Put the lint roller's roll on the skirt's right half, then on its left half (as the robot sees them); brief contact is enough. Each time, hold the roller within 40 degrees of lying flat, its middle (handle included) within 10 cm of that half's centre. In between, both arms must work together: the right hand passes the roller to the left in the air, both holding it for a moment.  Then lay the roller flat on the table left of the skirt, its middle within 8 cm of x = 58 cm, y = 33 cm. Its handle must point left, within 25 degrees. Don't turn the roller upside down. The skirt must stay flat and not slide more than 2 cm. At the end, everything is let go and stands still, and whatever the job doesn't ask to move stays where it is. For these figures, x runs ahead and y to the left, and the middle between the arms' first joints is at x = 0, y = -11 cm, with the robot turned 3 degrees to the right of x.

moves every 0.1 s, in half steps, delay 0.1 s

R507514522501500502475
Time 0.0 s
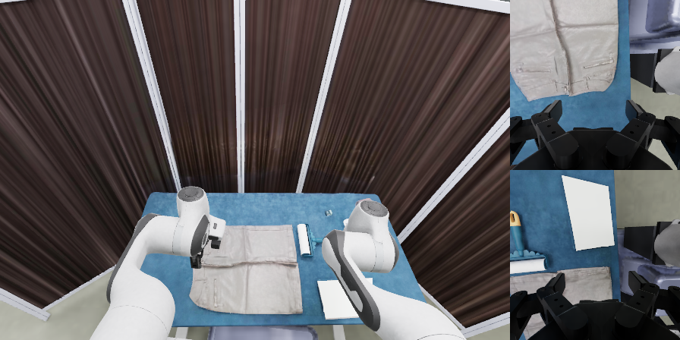C546 R581720343500600495495495400085e574631230 L458721353498600495491495401085e449631239

R517530545501500504475
R527546567502498506479
R533558581499498508488
R536564589499496508500
R536566591497496510500
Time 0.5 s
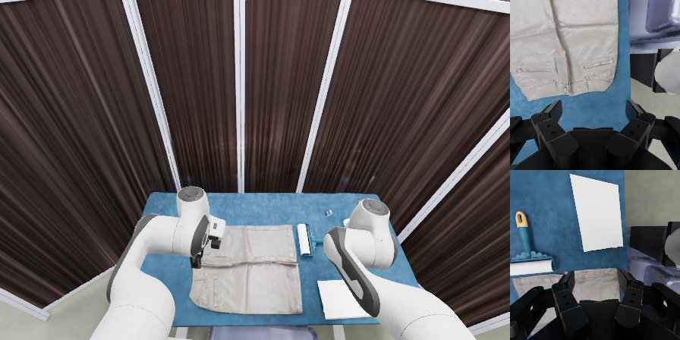C546 R584725350498600497494497400060e575628237 L458721353498600495491495401085e449631239

R534566593499496511500
R533566594499496511500
R523550571499498508500
R523550571501498507500
R523552576502498509500
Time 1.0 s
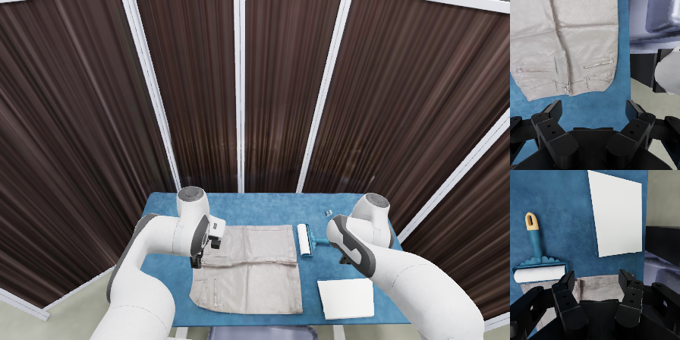C546 R590735363493600497495497400060e578624257 L458721353498600495491495401085e449631239

R527558583503496510500
R522548567502496509500
R523554568501496507500
R524558573501496507500
R526564582502496509500
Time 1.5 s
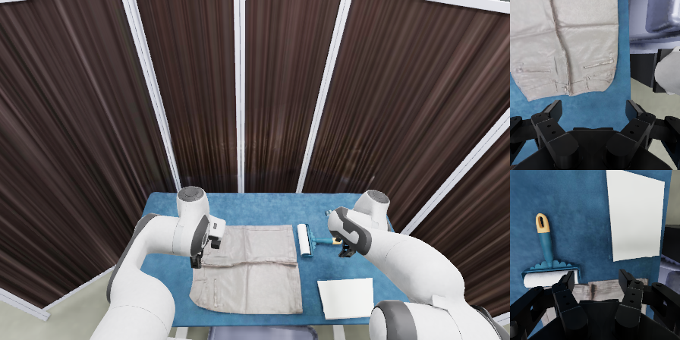C546 R594743374489599498496497400060e580624272 L458721353498600495491495401085e449631239

R522552567503498508500
R526558569502498506500
R525562572503498508500
R529566579503496508500
R525556564502496506500
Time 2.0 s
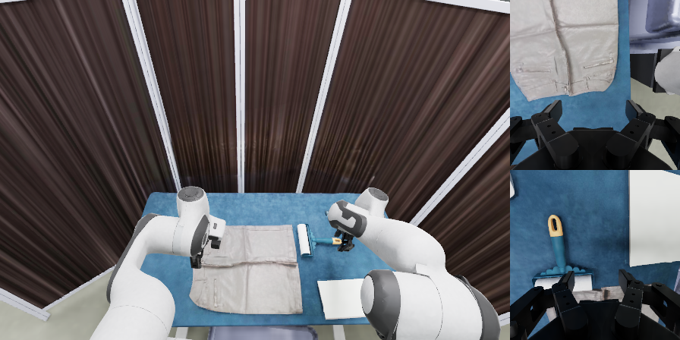C546 R597751385485599499497498400060e581627286 L458721353498600495491495401085e449631239

R528562565502498506500
R527566567503498508500
R529574576505498509500
R525560562503496508500
R523566558502496506500
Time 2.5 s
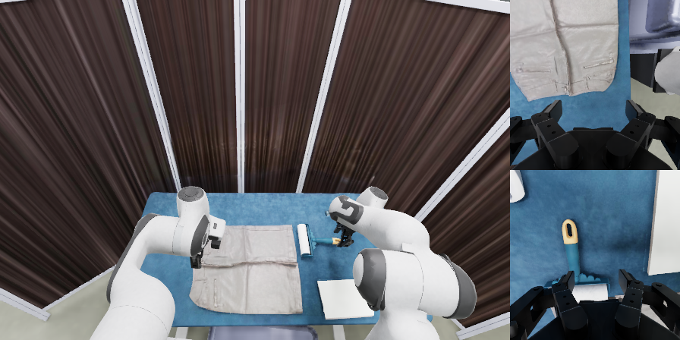C546 R601760394481598500498499400060e583633300 L458721353498600495491495401085e449631239

R517564555502496506500
R513562553505498506500
R514558550505498506500
R512550541504498505500
R509544534504498505500
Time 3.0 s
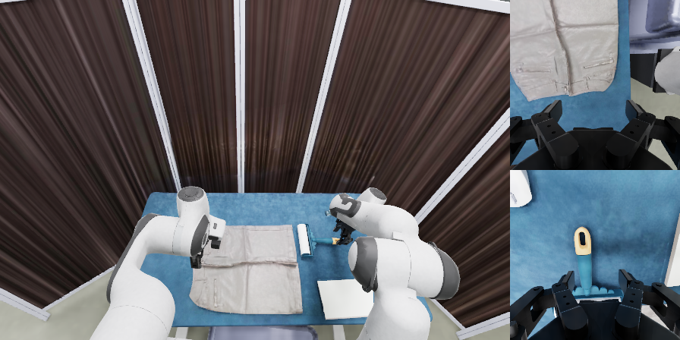C546 R604769401478598499498499400060e585639310 L458721353498600495491495401085e449631239

R505538529504498505500
R504534525505498504500
R503532520505498504500
R504530518505498504500
R504530518
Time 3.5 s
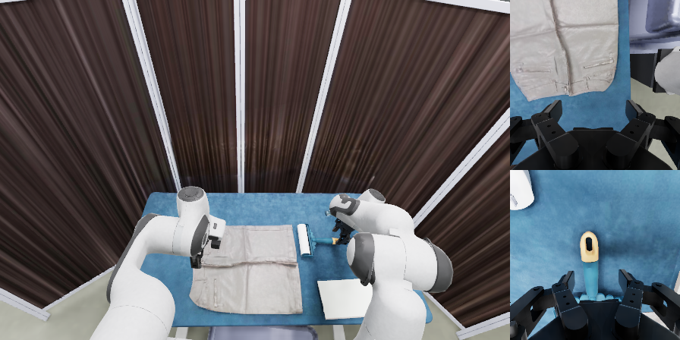C546 R605774404477597500499499400060e587643315 L458721353498600495491495401085e449631239

R504530518
R502526516
R501520514
R500516513
R501512512
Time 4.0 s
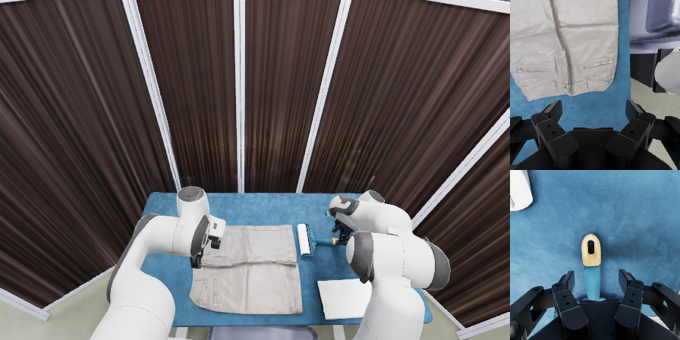C546 R605777405477597500499499400060e587645316 L458721353498600495491495401085e449631239

R501510512
R502510509
R502508506
R500506503
hold
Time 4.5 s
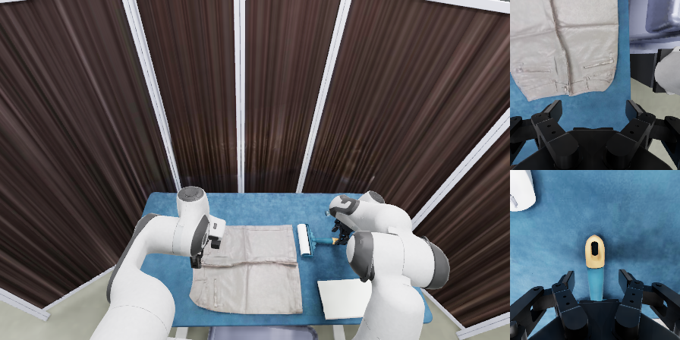C546 R606778406476597501500501400060e588646317 L458721353498600495491495401085e449631239

hold
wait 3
R500512500
R500526500
R500528500
R500532500
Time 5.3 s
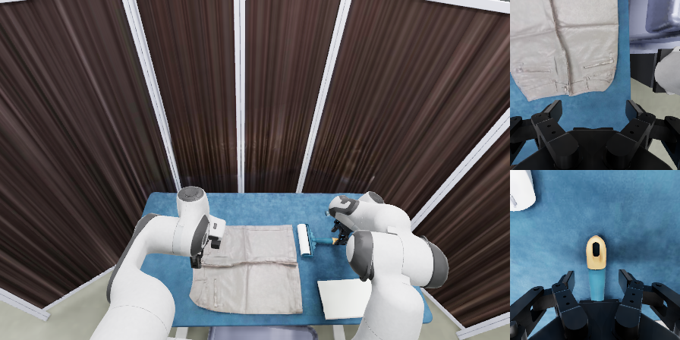C546 R605780407476597502500502400060e588646318 L458721353498600495491495401085e449631239

R500530500
R501528502498498501500
R501520502
R502518503
R502518503
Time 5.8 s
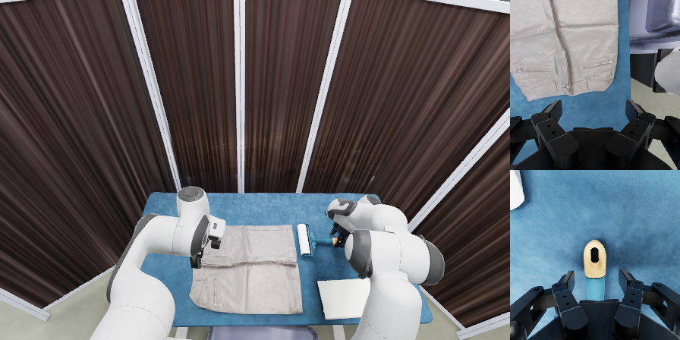C546 R605785406475597501500501400060e589649321 L458721353498600495491495401085e449631239

R501516504
R500516503
R500516503
R501512502
R501508502
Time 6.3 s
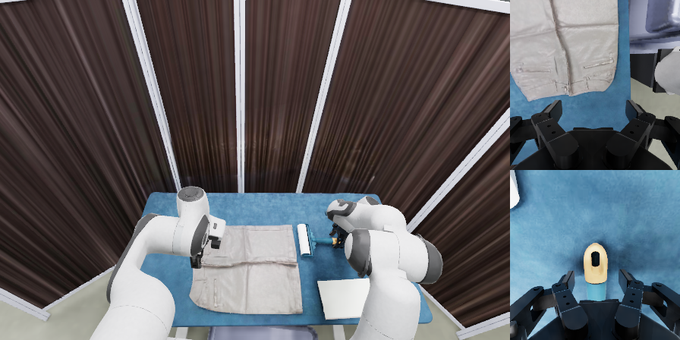C546 R605788406475597501500501400060e589650322 L458721353498600495491495401085e449631239

R501504502502500499460
R501500502502500499460
R501500502500500500460
R500500500500500500460
R500500500500500500463
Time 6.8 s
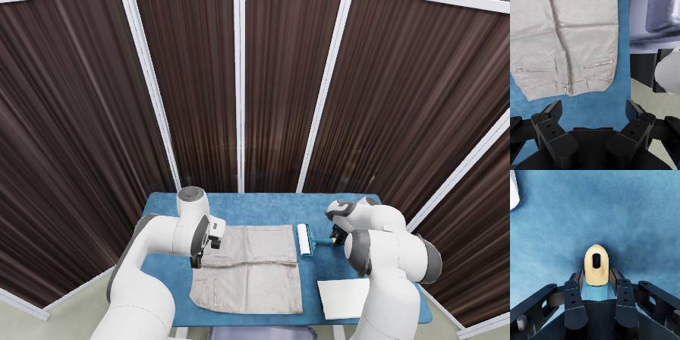C546 R606788407476597501500501400033e589651322 L458721353498600495491495401085e449631239

R499500498500500500471
R499500498500500500471
R499500498500500500471
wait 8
R498480497 L502502503498492501500
R494460495 L503502508498486501500
R479436483499504498490 L508506514497476502500
R465414471498510497490 L510508520494468502500
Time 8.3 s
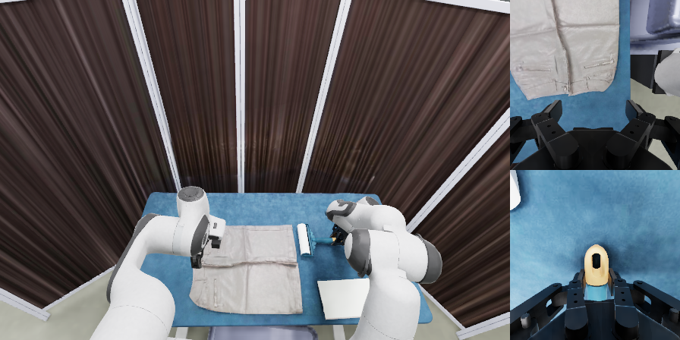C546 R605787407476597501500502400029e589650321 L458721353498600495494495400085e449631239

R458410462496512495490 L512510521492468503500
R441414444495516494490 L511512524491466502500
R434422432494518492490 L512512526491464502500
R430428423493522491490 L514512527491462502500
R451446434493518491490 L512510521491472502500
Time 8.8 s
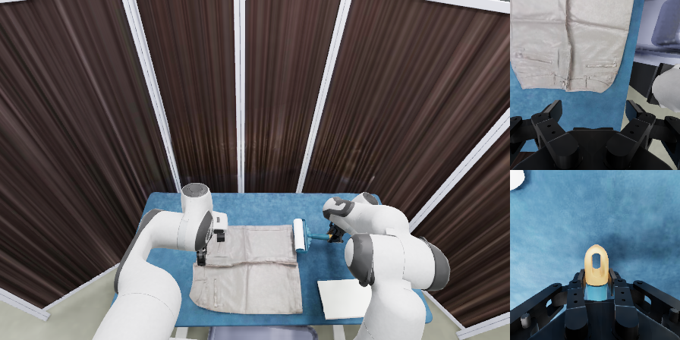C546 R597776404476597503494502400029e585642314 L459721355497600493513493401085e451629244

R450454433494518489490 L512510521491470502500
R449460431494520489490 L513512520490468500500
R441462427496522488490 L514512522490464500500
R453468440497516490490 L512510519490472500500
R446470438497518490490 L512510519490472500500
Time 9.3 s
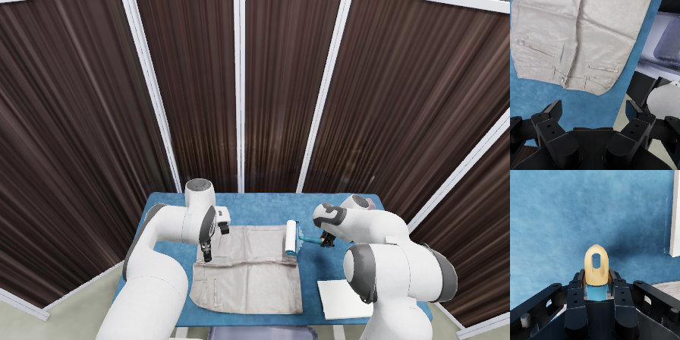C546 R585771395480598503484500401029e580635304 L461723359497599490531491405085e453627250

R444472435497520490490 L514508517490468500500
R436474428497522490490 L515510519488464501500
R452476441498516491490 L514508515490472500500
R446482441498518491490 L514508515490472500500
R442486439498520491490 L514508515490468500500
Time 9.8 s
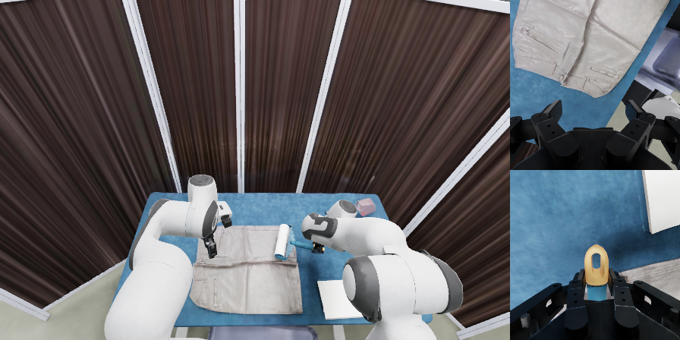C546 R574769386484599503476499403029e576631297 L462724362497599487546490412085e454626255

R433490433500522490490 L515508516488464501500
R447490445499516493490 L513508513490472500500
R446498443499518493490 L514508515488470501500
R446504443498520491490 L515510516488468501500
R439512438500522490490 L515510519488464501500
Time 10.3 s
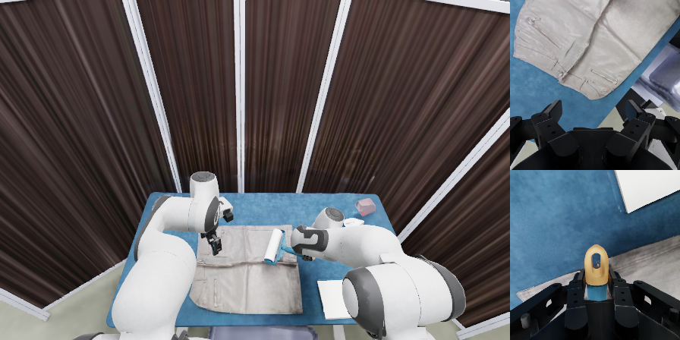C546 R563770378488599503467498406029e573629292 L463725364498599484561489422085e455625260

R452508451501516492490 L514508515489472499500
R456514456501516492490 L514508515489470499500
R466518463499516493490 L514508515489468499500
R470522468499516493490 L515508516488468501500
R475522474501514494490 L514508515490472500500
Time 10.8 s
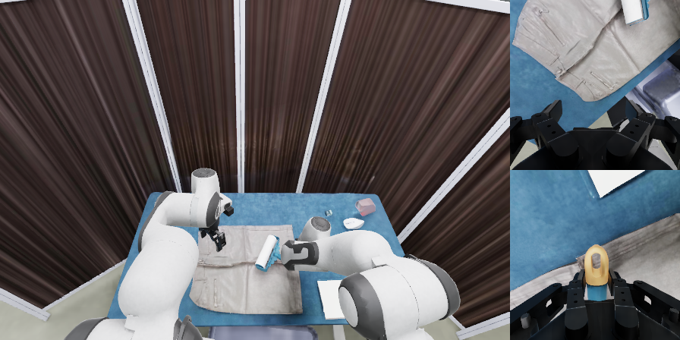C546 R554774370491600502459499409029e571629291 L465726367500598482574487434085e456624265

R480524480501510494490 L515508516490472500500
R486526485502508496490 L515508516490472500500
R490524490500506497490 L514508515490472500500
R494522492 L513508513489474499500
R494518495 L513506510489478499500
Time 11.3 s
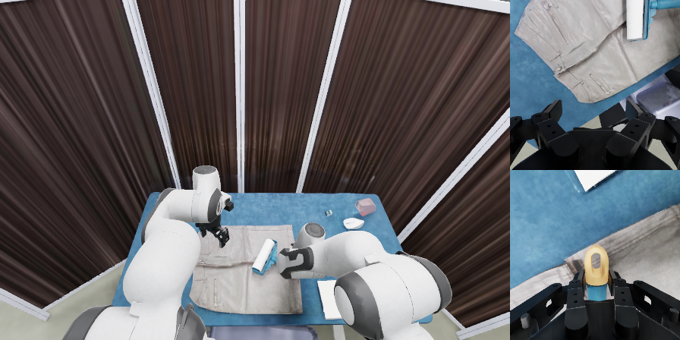C546 R551778367493600503456499410029e569630293 L466727370502598480584487447085e456624269

R495516496 L513506510489478499500
R493516498 L514506512490476500500
R493518498 L514508512490474500500
R493512498 L512506509492480499500
R495510496 L509506505493488498500
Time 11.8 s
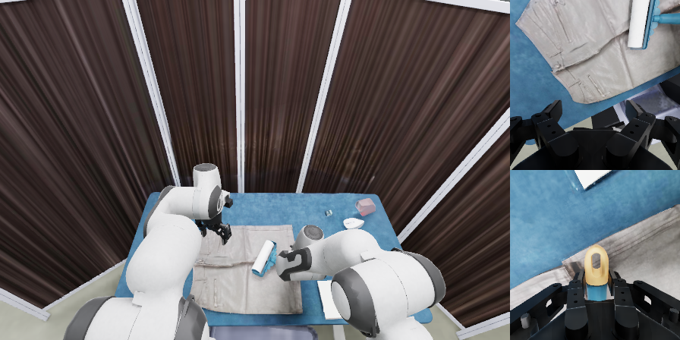C546 R550781367493600503456500410029e568631295 L467727372504597478590487458085e456624273

R496508495 L510504503493492498500
R496508495 L508502501493494498500
R496508495 L508502501493496498500
R496506495 L507502499495496496500
R498506497 L507504499495496496500
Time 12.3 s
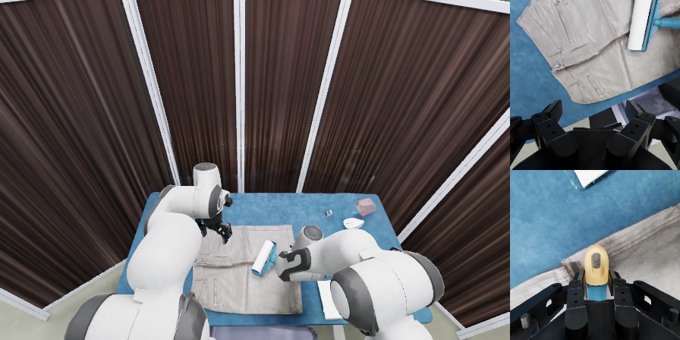C546 R550782367493600503456500410029e568631296 L467727372504597477591487461085e456624274

R498506497 L507504499495496496500
R498506497 L507504499495496496500
R498504497 L507504499493496498500
R498504497 L507504499493496498500
R498504497 L507504499493496498500
R499504498 L507504499495496496500
R499504498 L507502499495496496500
L506502501
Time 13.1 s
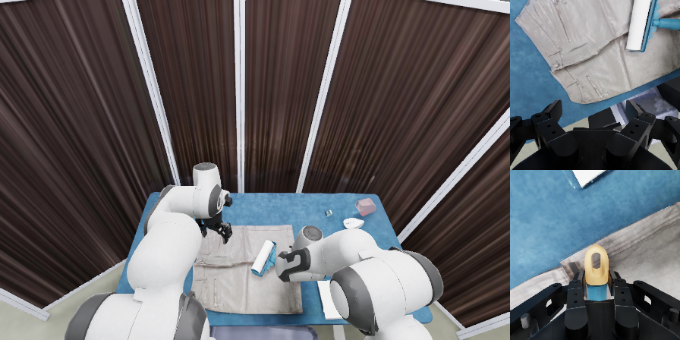C546 R550782367493600503455500411029e568631296 L467728372505597477591486461085e456624274

L506502501
L506502501
L504502499
hold
hold
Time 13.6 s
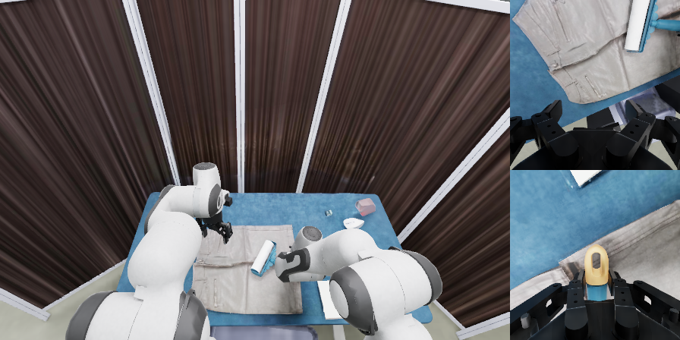C546 R550782367493600503454500411029e568631296 L468728372506597476591485462085e456624275

hold
hold
hold
hold
R501488502 L508504507498492501500
R500478500 L513508513497482502500
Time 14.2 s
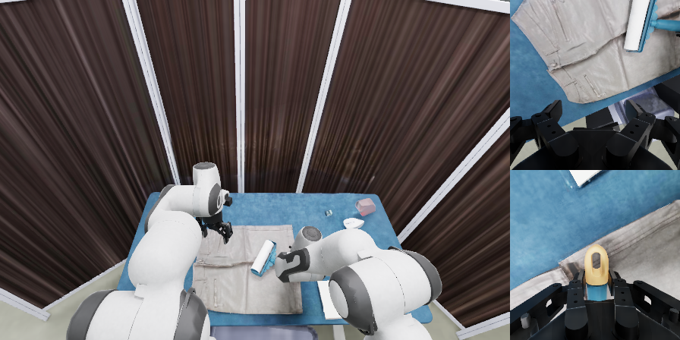C546 R550782367494600503454500411029e568631296 L468728372506597475592485463085e456624276

R493464501 L524514522495470504500
R486450501 L529518528494460505500
R470432503500502500490 L533522533491454505500
R458420502500506500490 L535526536491452505500
R444416503501508502490 L537528537492450506500
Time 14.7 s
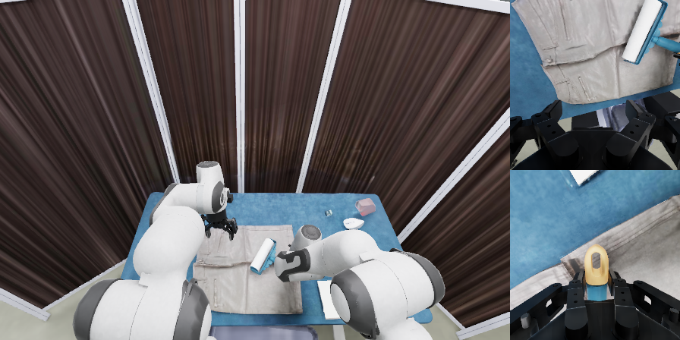C546 R548779367494600504452500412029e568630294 L473730375509596473598486484085e456624281

R436418502501510502490 L538528539494450505500
R427424501500512503490 L540528538494450505500
R423432502498512501490 L541528536495450506500
R418440503498512501490 L540528535495448506500
R417444504500512500490 L541530534495448506500
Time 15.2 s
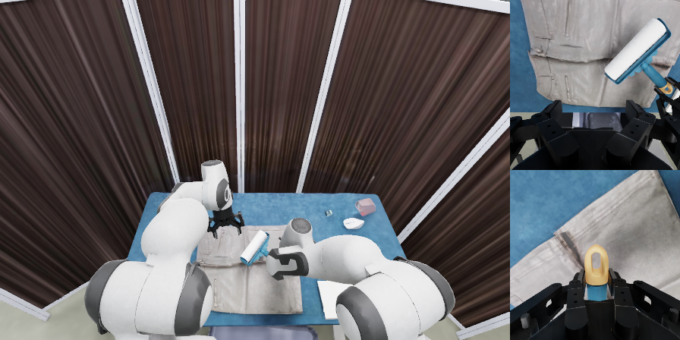C546 R535769369492600506444500417029e568628287 L480734380515594470598489517085e455625289

R418450506500512500490 L543530530496448505500
R421454506500512500490 L542530525496450505500
R444462503499508498490 L532524521498464504500
R451468505499508498490 L531522517498466504500
R458472505499508498490 L532520515499468506500
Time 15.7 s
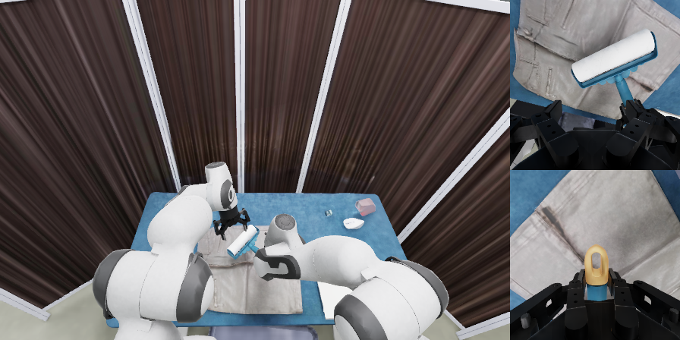C546 R521763370491599508437500422029e565628285 L487739383522593471589494546085e455627295

R462476507499506498490 L531520514499470506500
R464478505 L531520511499470506500
R468482505498502497490 L529520508499470506500
R471484505498502497490 L525520506501474504500
R475484504 L522518506501476504500
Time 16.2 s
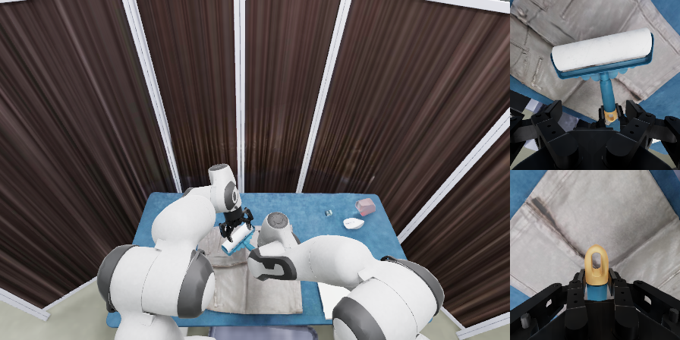C546 R514761371490599509434500425029e564628285 L492741384524593472578498562085e456627297

R482486504 L515516503502484503500
R490486503 L513516500502484503500
R495486504 L513516497502484503500
R498486501 L515518496502482503500
R498486501 L512518496502486503500
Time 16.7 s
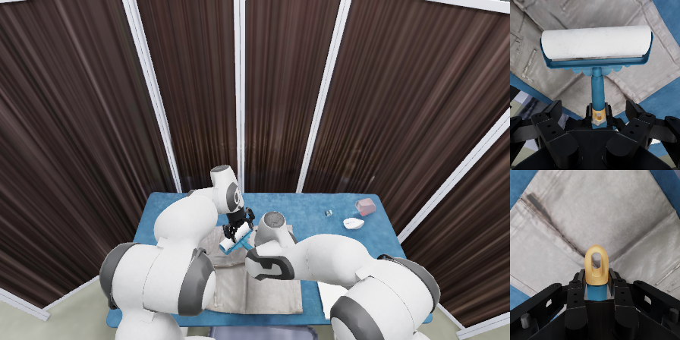C546 R512761371490599509433500426029e563628286 L495743385527593473570500571085e456628298

R498486501 L509514495504490502500
R498486501 L503512498505496504500
R498486501 L500510497505498504500
R498486501 L499510498505498504500
R498486501 L499510498505500504500
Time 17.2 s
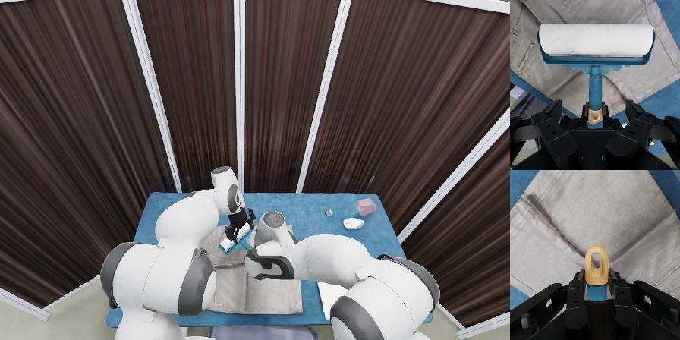C546 R512761371491599508433500426029e563628286 L497743385528592474567501574085e456628298

R500490500 L499510498507500502500
R503492500 L499510498507500502500
R504496499 L499510498507500502500
R507496499 L500508497
R507496499 L500508497
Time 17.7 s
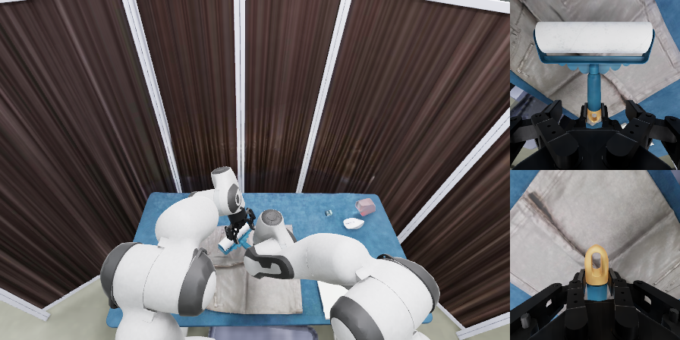C546 R511760371492599508434500425029e563628286 L497744385528593474567501575085e456628298

R507496499 L499506496
R507496499 L496504495
R507496499 L496504495
R504496499 L496502495
R504496499 L496500495
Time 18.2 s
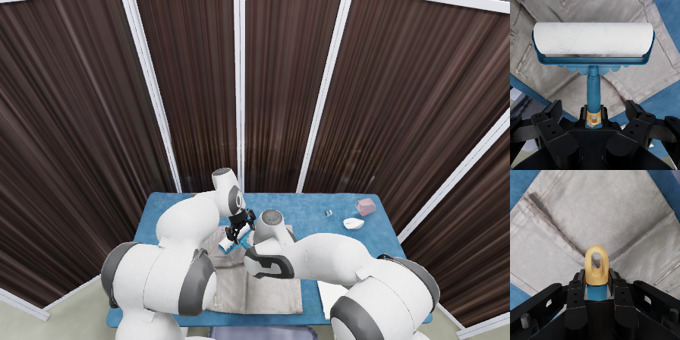C546 R511760371492599507433500425029e563628286 L497745385527593475567500575085e456628298

R502496499 L498498497
R502496499 L496498498
R500496497 L496498498
R500496497 L496498498
R500496497 L495498496
R502496499 L495498496
R502496499 L496498495
R502496499 L496498495
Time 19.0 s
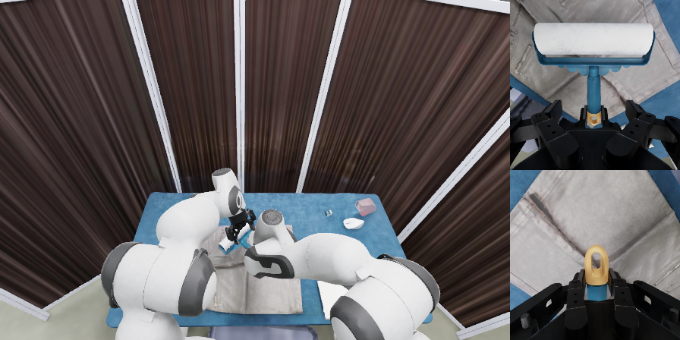C546 R511760371492599507433500425029e564628286 L497745385527593476567500575085e456628298

R502496499 L496498495
R502496499 L495496496
R502496499 L501514494
R502496499 L504532492
L509550488500500500500
L511560489
L514560492
L513554495
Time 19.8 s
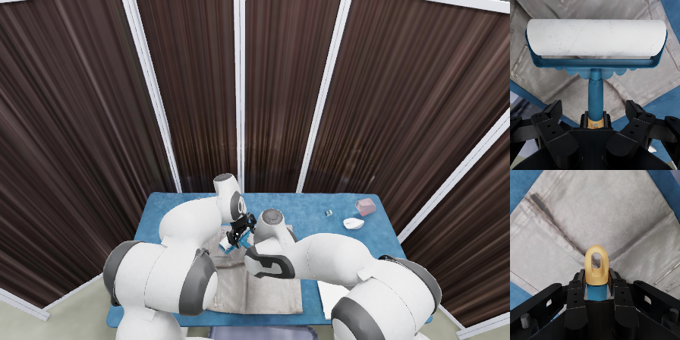C546 R512759372492599508433500425029e564628286 L498751383527594477566500575085e457628299

L513544497
L512536499
L508526501
L508524501
L508522501
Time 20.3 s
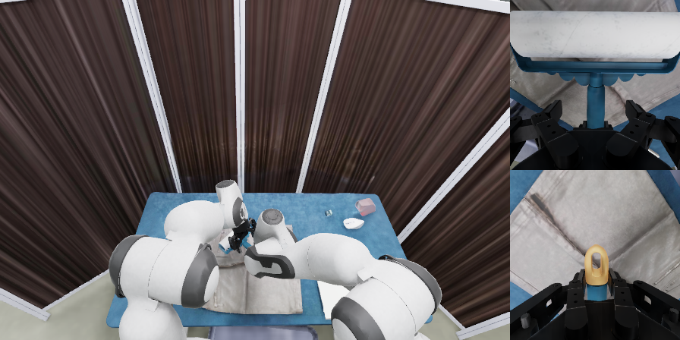C546 R512759372492599508433500425029e564628286 L500757382527593476566500575085e457630303

L508522501
L510522500
L509520498
L507516499
L506512501
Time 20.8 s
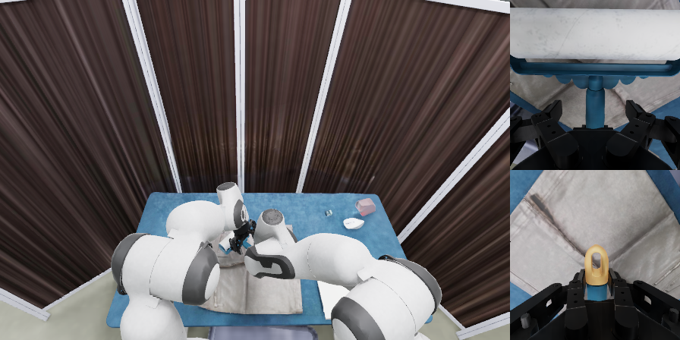C546 R512759371492599507433500425029e564628286 L500760381526593476566500575085e457630304

L505510504500502497460
L505508504500502497460
L505506504500504497460
L504506502500504497460
L504504502500504497460
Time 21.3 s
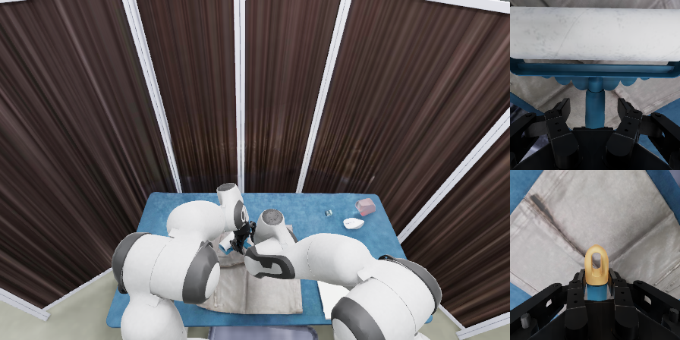C546 R512759371492599507433500425029e564628286 L500761381527593476566500575060e458630305

L505504504500504497460
L504504502500504497460
L504504502499504498463
L504504502499504498471
L503504500499504498475
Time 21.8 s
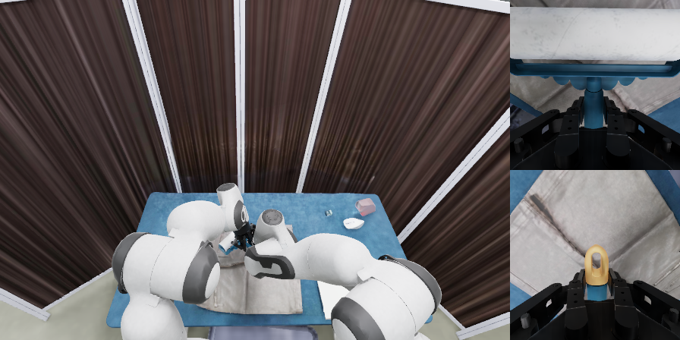C546 R512759371492599507434500425029e564628285 L501761381527593476566500575025e458630305

L503504500499504498475
L503504500499504498475
L503504500
L503504500
L503504500
L503504500
L501504502
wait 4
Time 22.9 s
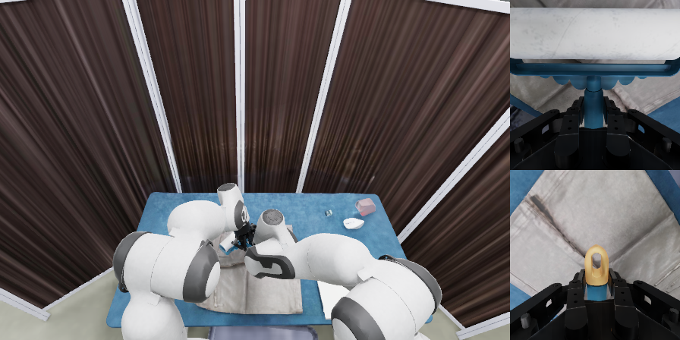C546 R512759371492599507433500425029e564628286 L501761382527593476567500574025e458631305

hold
hold
hold
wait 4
R497498500500500500540
R497498500500500500540
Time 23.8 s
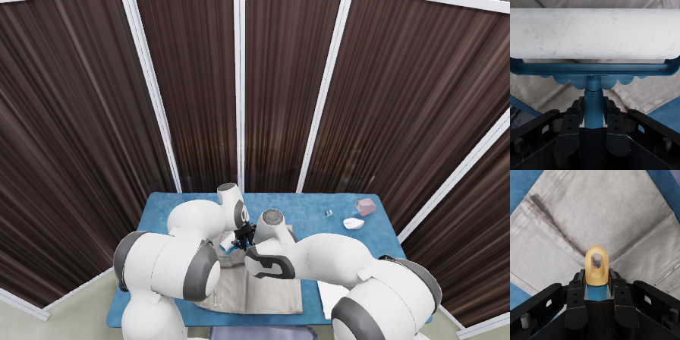C546 R512759371492599508433500425029e564628285 L501761382527593476567500574025e457631306

R497498500500500500540
R501502494497500500540
R507488489497500500539 L498492504
R515472486496500498530 L499488506
R537452479494500499521 L488490507503502500490
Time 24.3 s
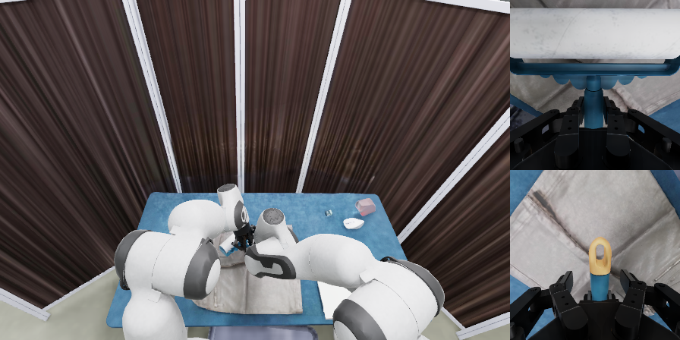C546 R511756373491599510433501425069e565627284 L501763381527593474567501574025e457631307

R557440473493500498512 L477492506
R569440469493502498500 L467496503501506502490
R584448462493502498500 L459500496501514502490
R592458456492502499500 L453502488501522502490
R597466452492502499500 L452504484498526501490
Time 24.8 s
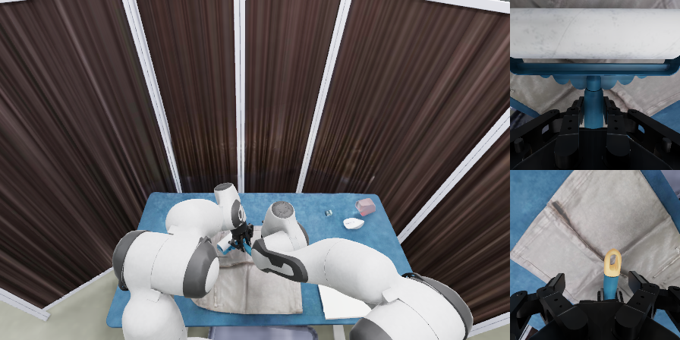C546 R519745373492599511434503425085e570625274 L497763382527593474570499571025e457631307

R575480457490502500500 L463504485498520501490
R576484458491500502500 L460508481498524501490
R580486456491500502500 L456512476500530503490
R588486457493500501500 L451516473500534503490
R592486456493502501500 L440526463498540501490
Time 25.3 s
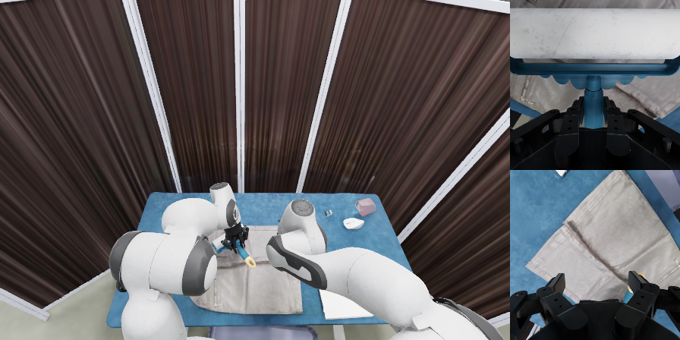C546 R534738370492599511434503425085e576624264 L490764380523593470580499560025e455631307

R591488457493502501500 L433532456498546501490
R563496461492500499500 L429540451497550502490
R540504466492500499500 L431546450497552502490
R519510472492500499500 L439554451496552501490
R509514475492500499500 L447556455497550500490
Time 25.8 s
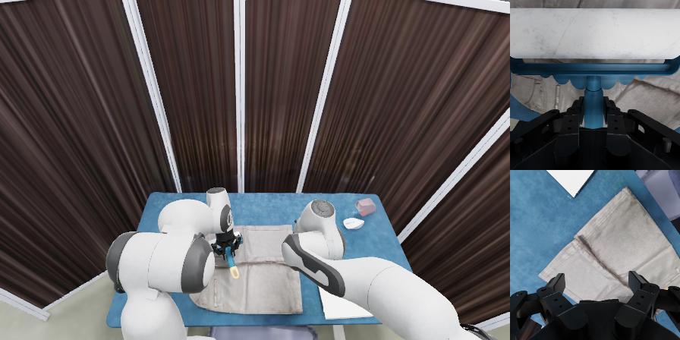C546 R545735367491599511433502426085e580624256 L478769373513592464594500534025e454632308

R508514478492500499500 L464548467497538500490
R508514478492500499500 L472546477500532500490
R507514479492500499500 L478544484503528500490
R507514479492500499500 L481538489503524500490
R508512481492500499500 L485536491503516500490
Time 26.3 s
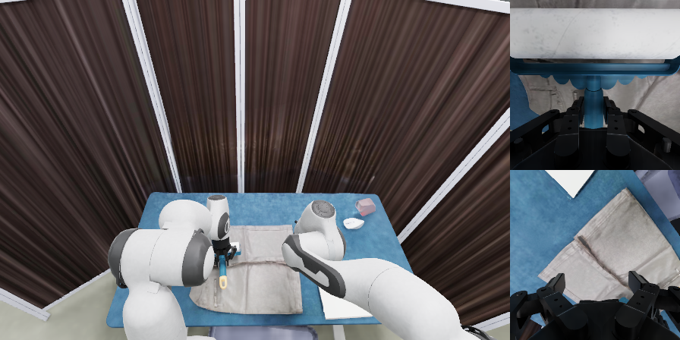C546 R545735366491599511433502426085e580624255 L472777367505591459599500512025e453633311

R508512481492500499500 L489534493503510500490
R508512481492500499500 L492532496504506502490
R508512481492500499500 L492532496504506502490
R508512481492500499500 L493526498
R508512484494500499500 L495524496
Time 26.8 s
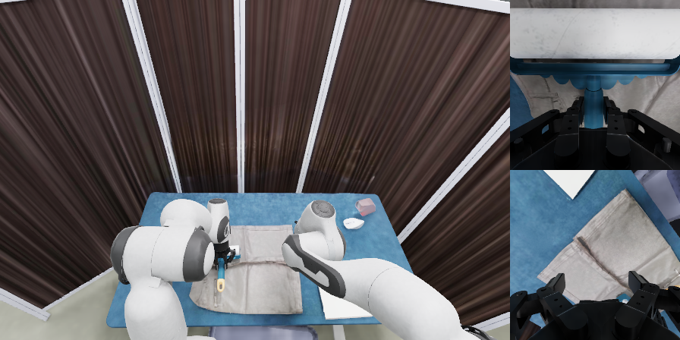C546 R546735366491599510433502426085e580624255 L471781367503591459600500507025e453635314

R506508488 L495526496
R504504492 L496524498
R502502496 L496520498
L496516498
L496514498
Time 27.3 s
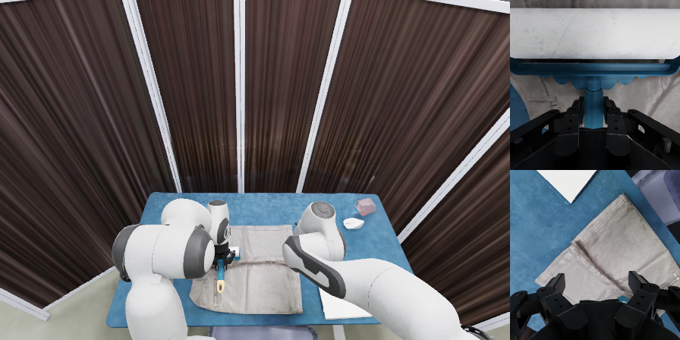C546 R546736364492599508433501426085e580624255 L471783366503591459600500507025e453636316

L496514498
L498512497
L498512497
L498510497
L496510495
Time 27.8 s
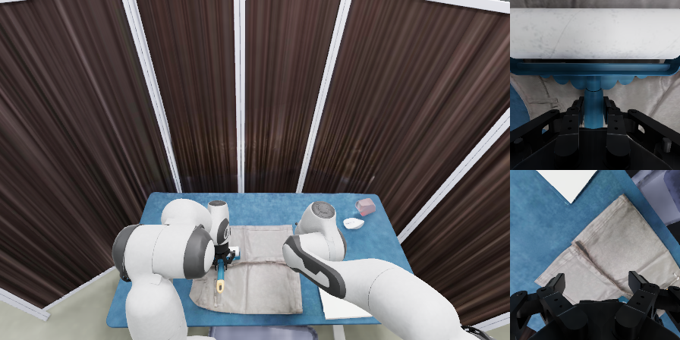C546 R546736364492599508433500426085e580624255 L470784367503592460600500506025e453636316

L498510497
L498510497
L499510496
L499510496
L499510496
L499510496
L498510497
L499510496
L499508496
L498506497
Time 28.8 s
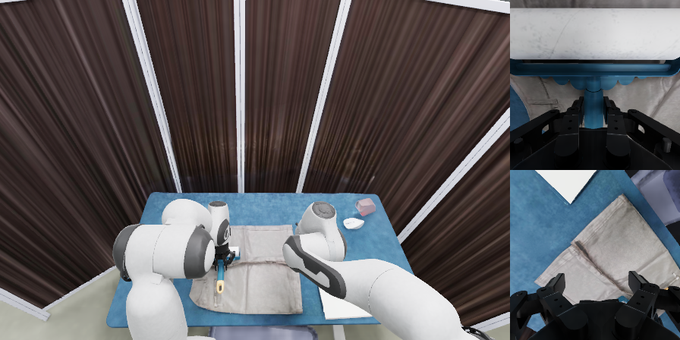C546 R546736364491599508433500426085e580624255 L470784367502592461600500506025e453636316

L498504497
L498504497
L498504497
L498504497
L498504497
L499504498
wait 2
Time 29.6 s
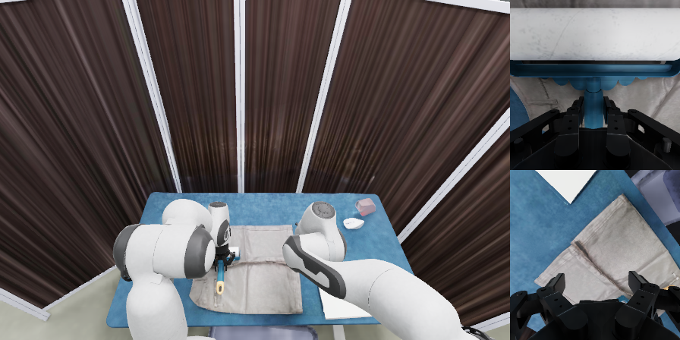C546 R546736364491599508433500426085e580624255 L470785366502592461600500506025e453636316

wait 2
L495482504
L491462507500504500490
L474446518502516499490
L461428531502530499490
L443422544503540498490
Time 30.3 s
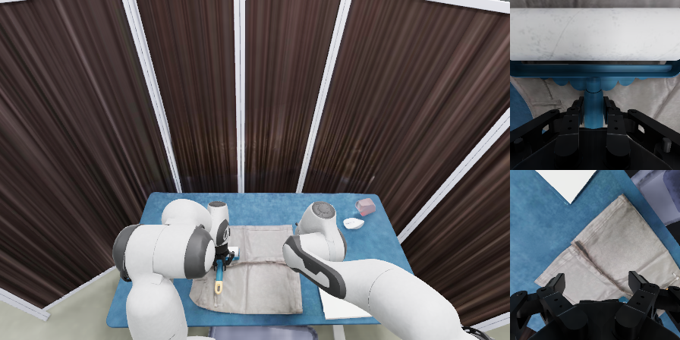C546 R546736364491599508433500426085e580624255 L468784367500592461600500501025e453635315

L432422553502544496490
L445438540502534496490
L441448541502536496490
L438456544500540497490
L451462535500532497490
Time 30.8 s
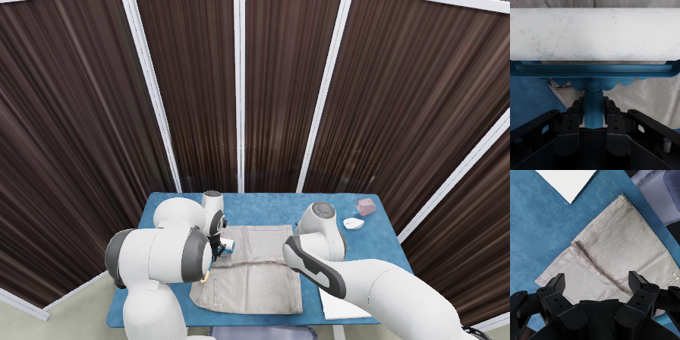C546 R546736364491599508433500426085e580624255 L457775375493593465597499477025e451634312

L445464543499534496490
L438468548499538496490
L448472541499532496490
L443478547500534497490
L438482551499538496490
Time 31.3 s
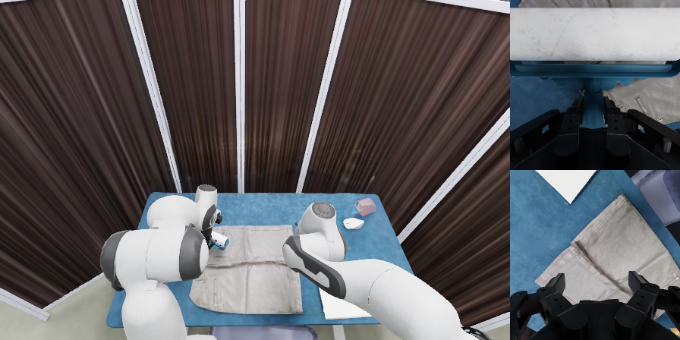C546 R546736364491599508433500426085e580624255 L446772382486594469590498455025e449634312

L452486545499532498490
L445490553500534497490
L440492560502538496490
L451494551502532496490
L443496557502534496490
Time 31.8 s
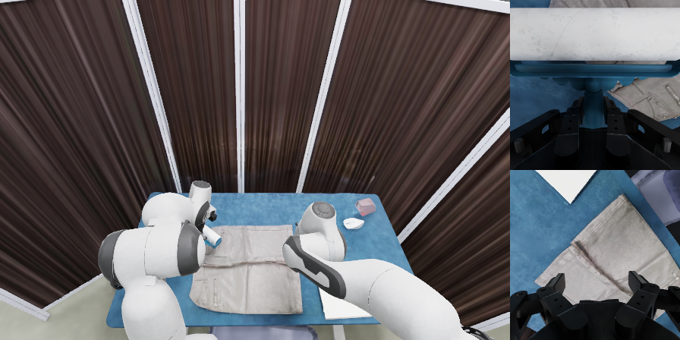C546 R546736364491599508433500426085e580624255 L435771390481594473577498436025e447635315

L438498561504540495490
L451498554502532496490
L444500559504534495490
L438502564504538495490
L449500555504532495490
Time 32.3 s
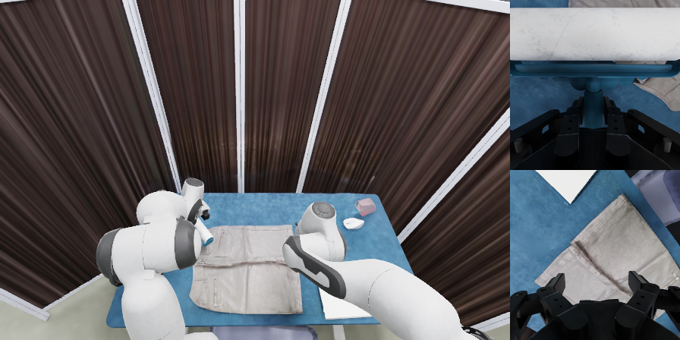C546 R546736364491599508433500426085e580624255 L425772397477595479561497421025e444638318

L441506558504534495490
L437510562505540496490
L449506555503532498490
L446512557503534498490
L441516564505538496490
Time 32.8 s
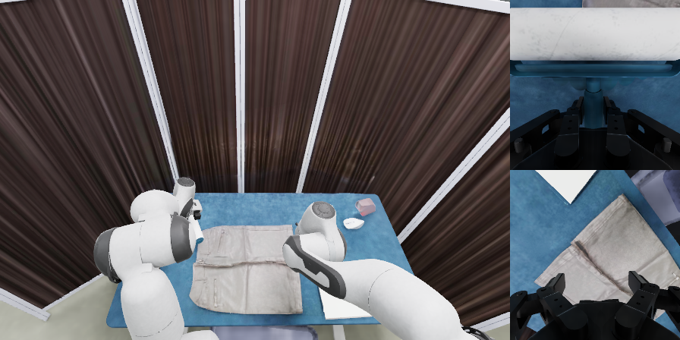C546 R546736364491599508433500426085e580624255 L414775405475596486541497409025e440641322

L453512557505532496490
L449520555505532496490
L451522554505532496490
L457522552505530496490
L463524547503528498490
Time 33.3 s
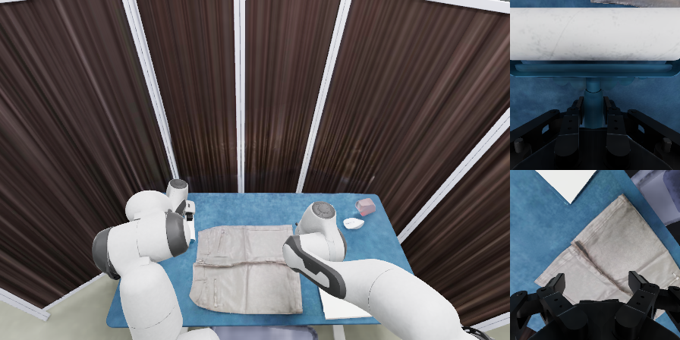C546 R546736364491599508433500426085e580624255 L405780412475596493521498402025e435645326

L471522541503524498490
L477518536503520498490
L485514532503514498490
L487510528503508498490
L490508526504504499490
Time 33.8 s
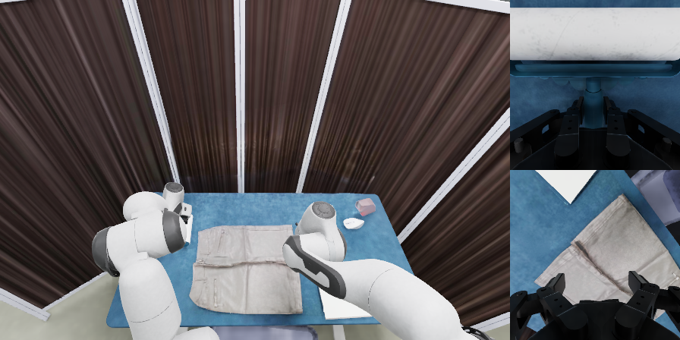C546 R546736364491599508433500426085e580624255 L401786415475597496508498400025e432650330

L491504525
L492502522
L493500521
L493498521
L495500519
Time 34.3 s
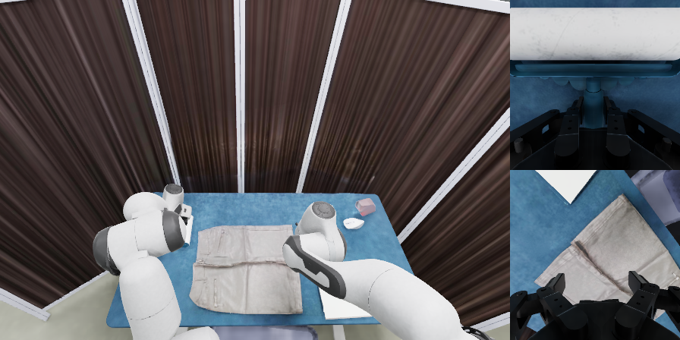C546 R546736364491599508433500426085e580624255 L401789416475597497506498400025e431652331

L495500519
L495502519
L495502519
L495502519
L495502519
L495502519
L495502516
L499502511
L499502506
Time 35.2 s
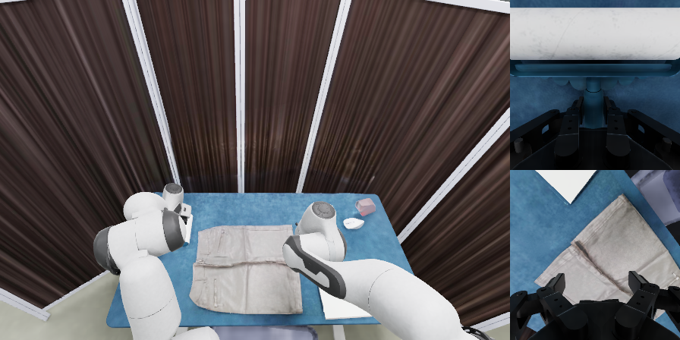C546 R546736364491599508433500426085e580624255 L400789418475597498506499400025e431652332

hold
hold
hold
L503500500499500498540
L503500500499500498540
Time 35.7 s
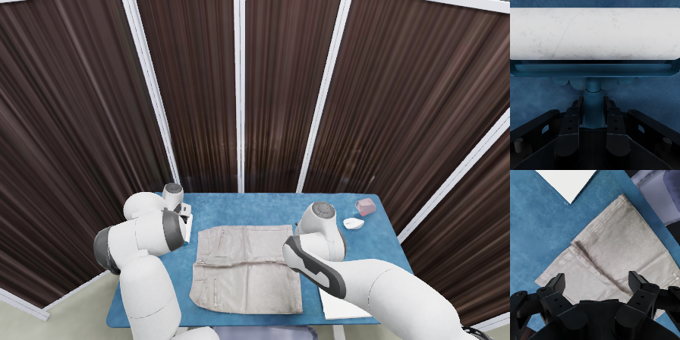C546 R546736364491599508433500426085e580624255 L400789418475597498506500400025e430653332

L503498500499500498540
L503494498500500500540
L504468499502500499540
L505444496502500499535
L504398492500500500527
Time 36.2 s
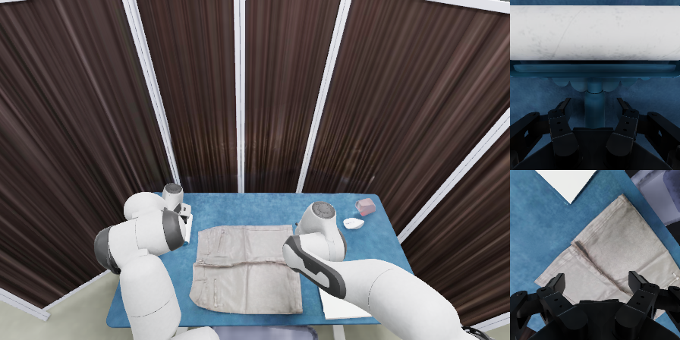C546 R546736364491599508433500426085e580624255 L399790419475597498506500400063e430653332

L505356484499500498518
L508334468496500498510
L512364463
L516372449
L519418447495502496500
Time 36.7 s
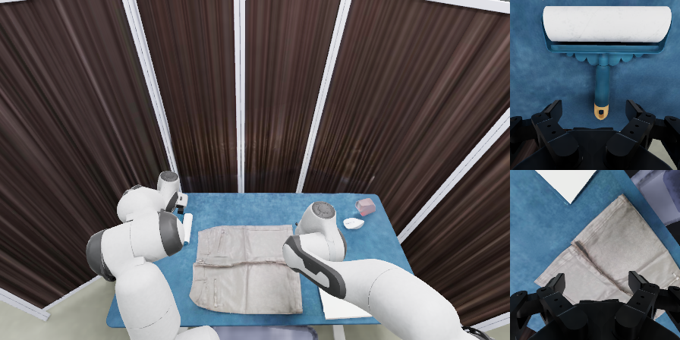C546 R546736364491599508433500426085e580624255 L397770421474596501506502400085e432645325

L522450450494502495500
L523474454494500495500
L522486460494500495500
L520488464494500495500
L520484467494500495500
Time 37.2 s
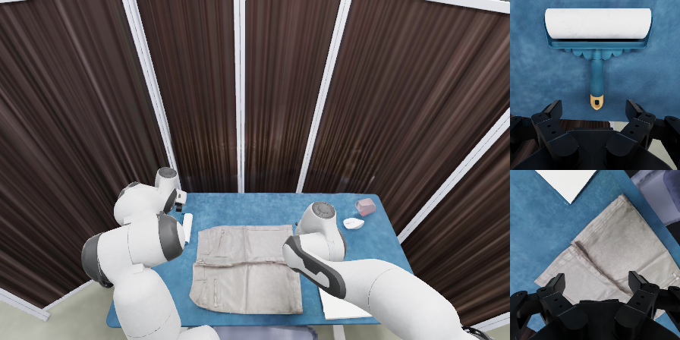C546 R546736364491599508433500426085e580624255 L397764419473596501506502400085e434641320

L519482470495500494500
L518482471496500495500
L518482471496500495500
L518482471496500495500
L518482471496500495500
L518482471496500495500
L518482471496500495500
L518482471496500495500
L516480472
L511482479
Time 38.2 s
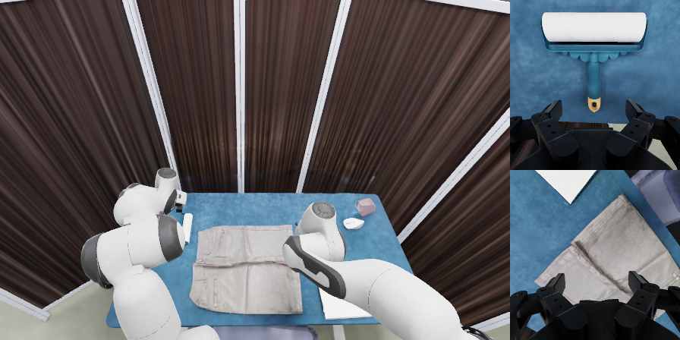C546 R546736364491599508433500426085e580624255 L399764417475597500506501400085e434641320

L506488485
L504494492
L501500494
hold
hold
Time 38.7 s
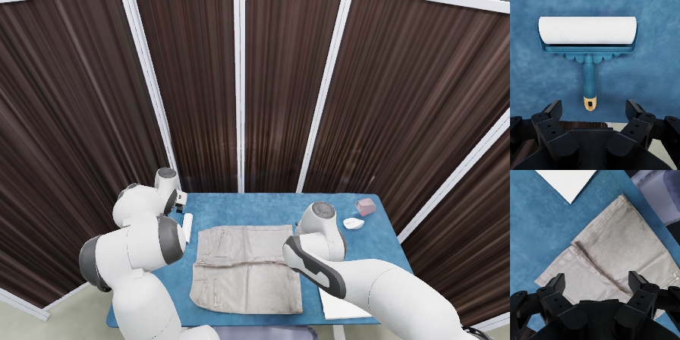C546 R546736364491599508433500426085e580624255 L400762415475597499506501400085e435639317

hold
hold
hold
hold
hold
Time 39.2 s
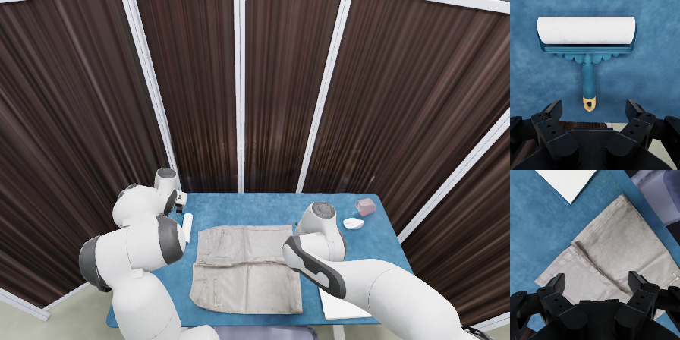C546 R546736364491599508433500426085e580624255 L400762415476597499506500400085e435639317

hold
hold
hold
hold
hold
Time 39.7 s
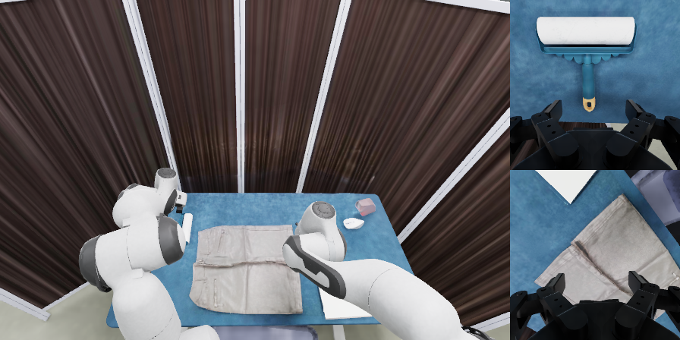C546 R546736364491599508433500426085e580624255 L400762415476597499506500400085e435639317

hold
hold
hold
hold
hold
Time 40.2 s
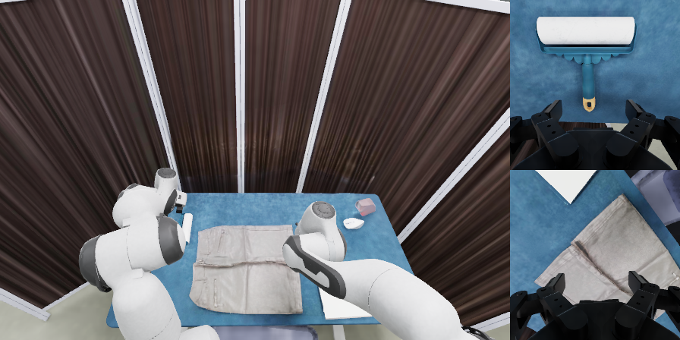C546 R546736364491599508433500426085e580624255 L400762415476597499506500400085e435639317

done
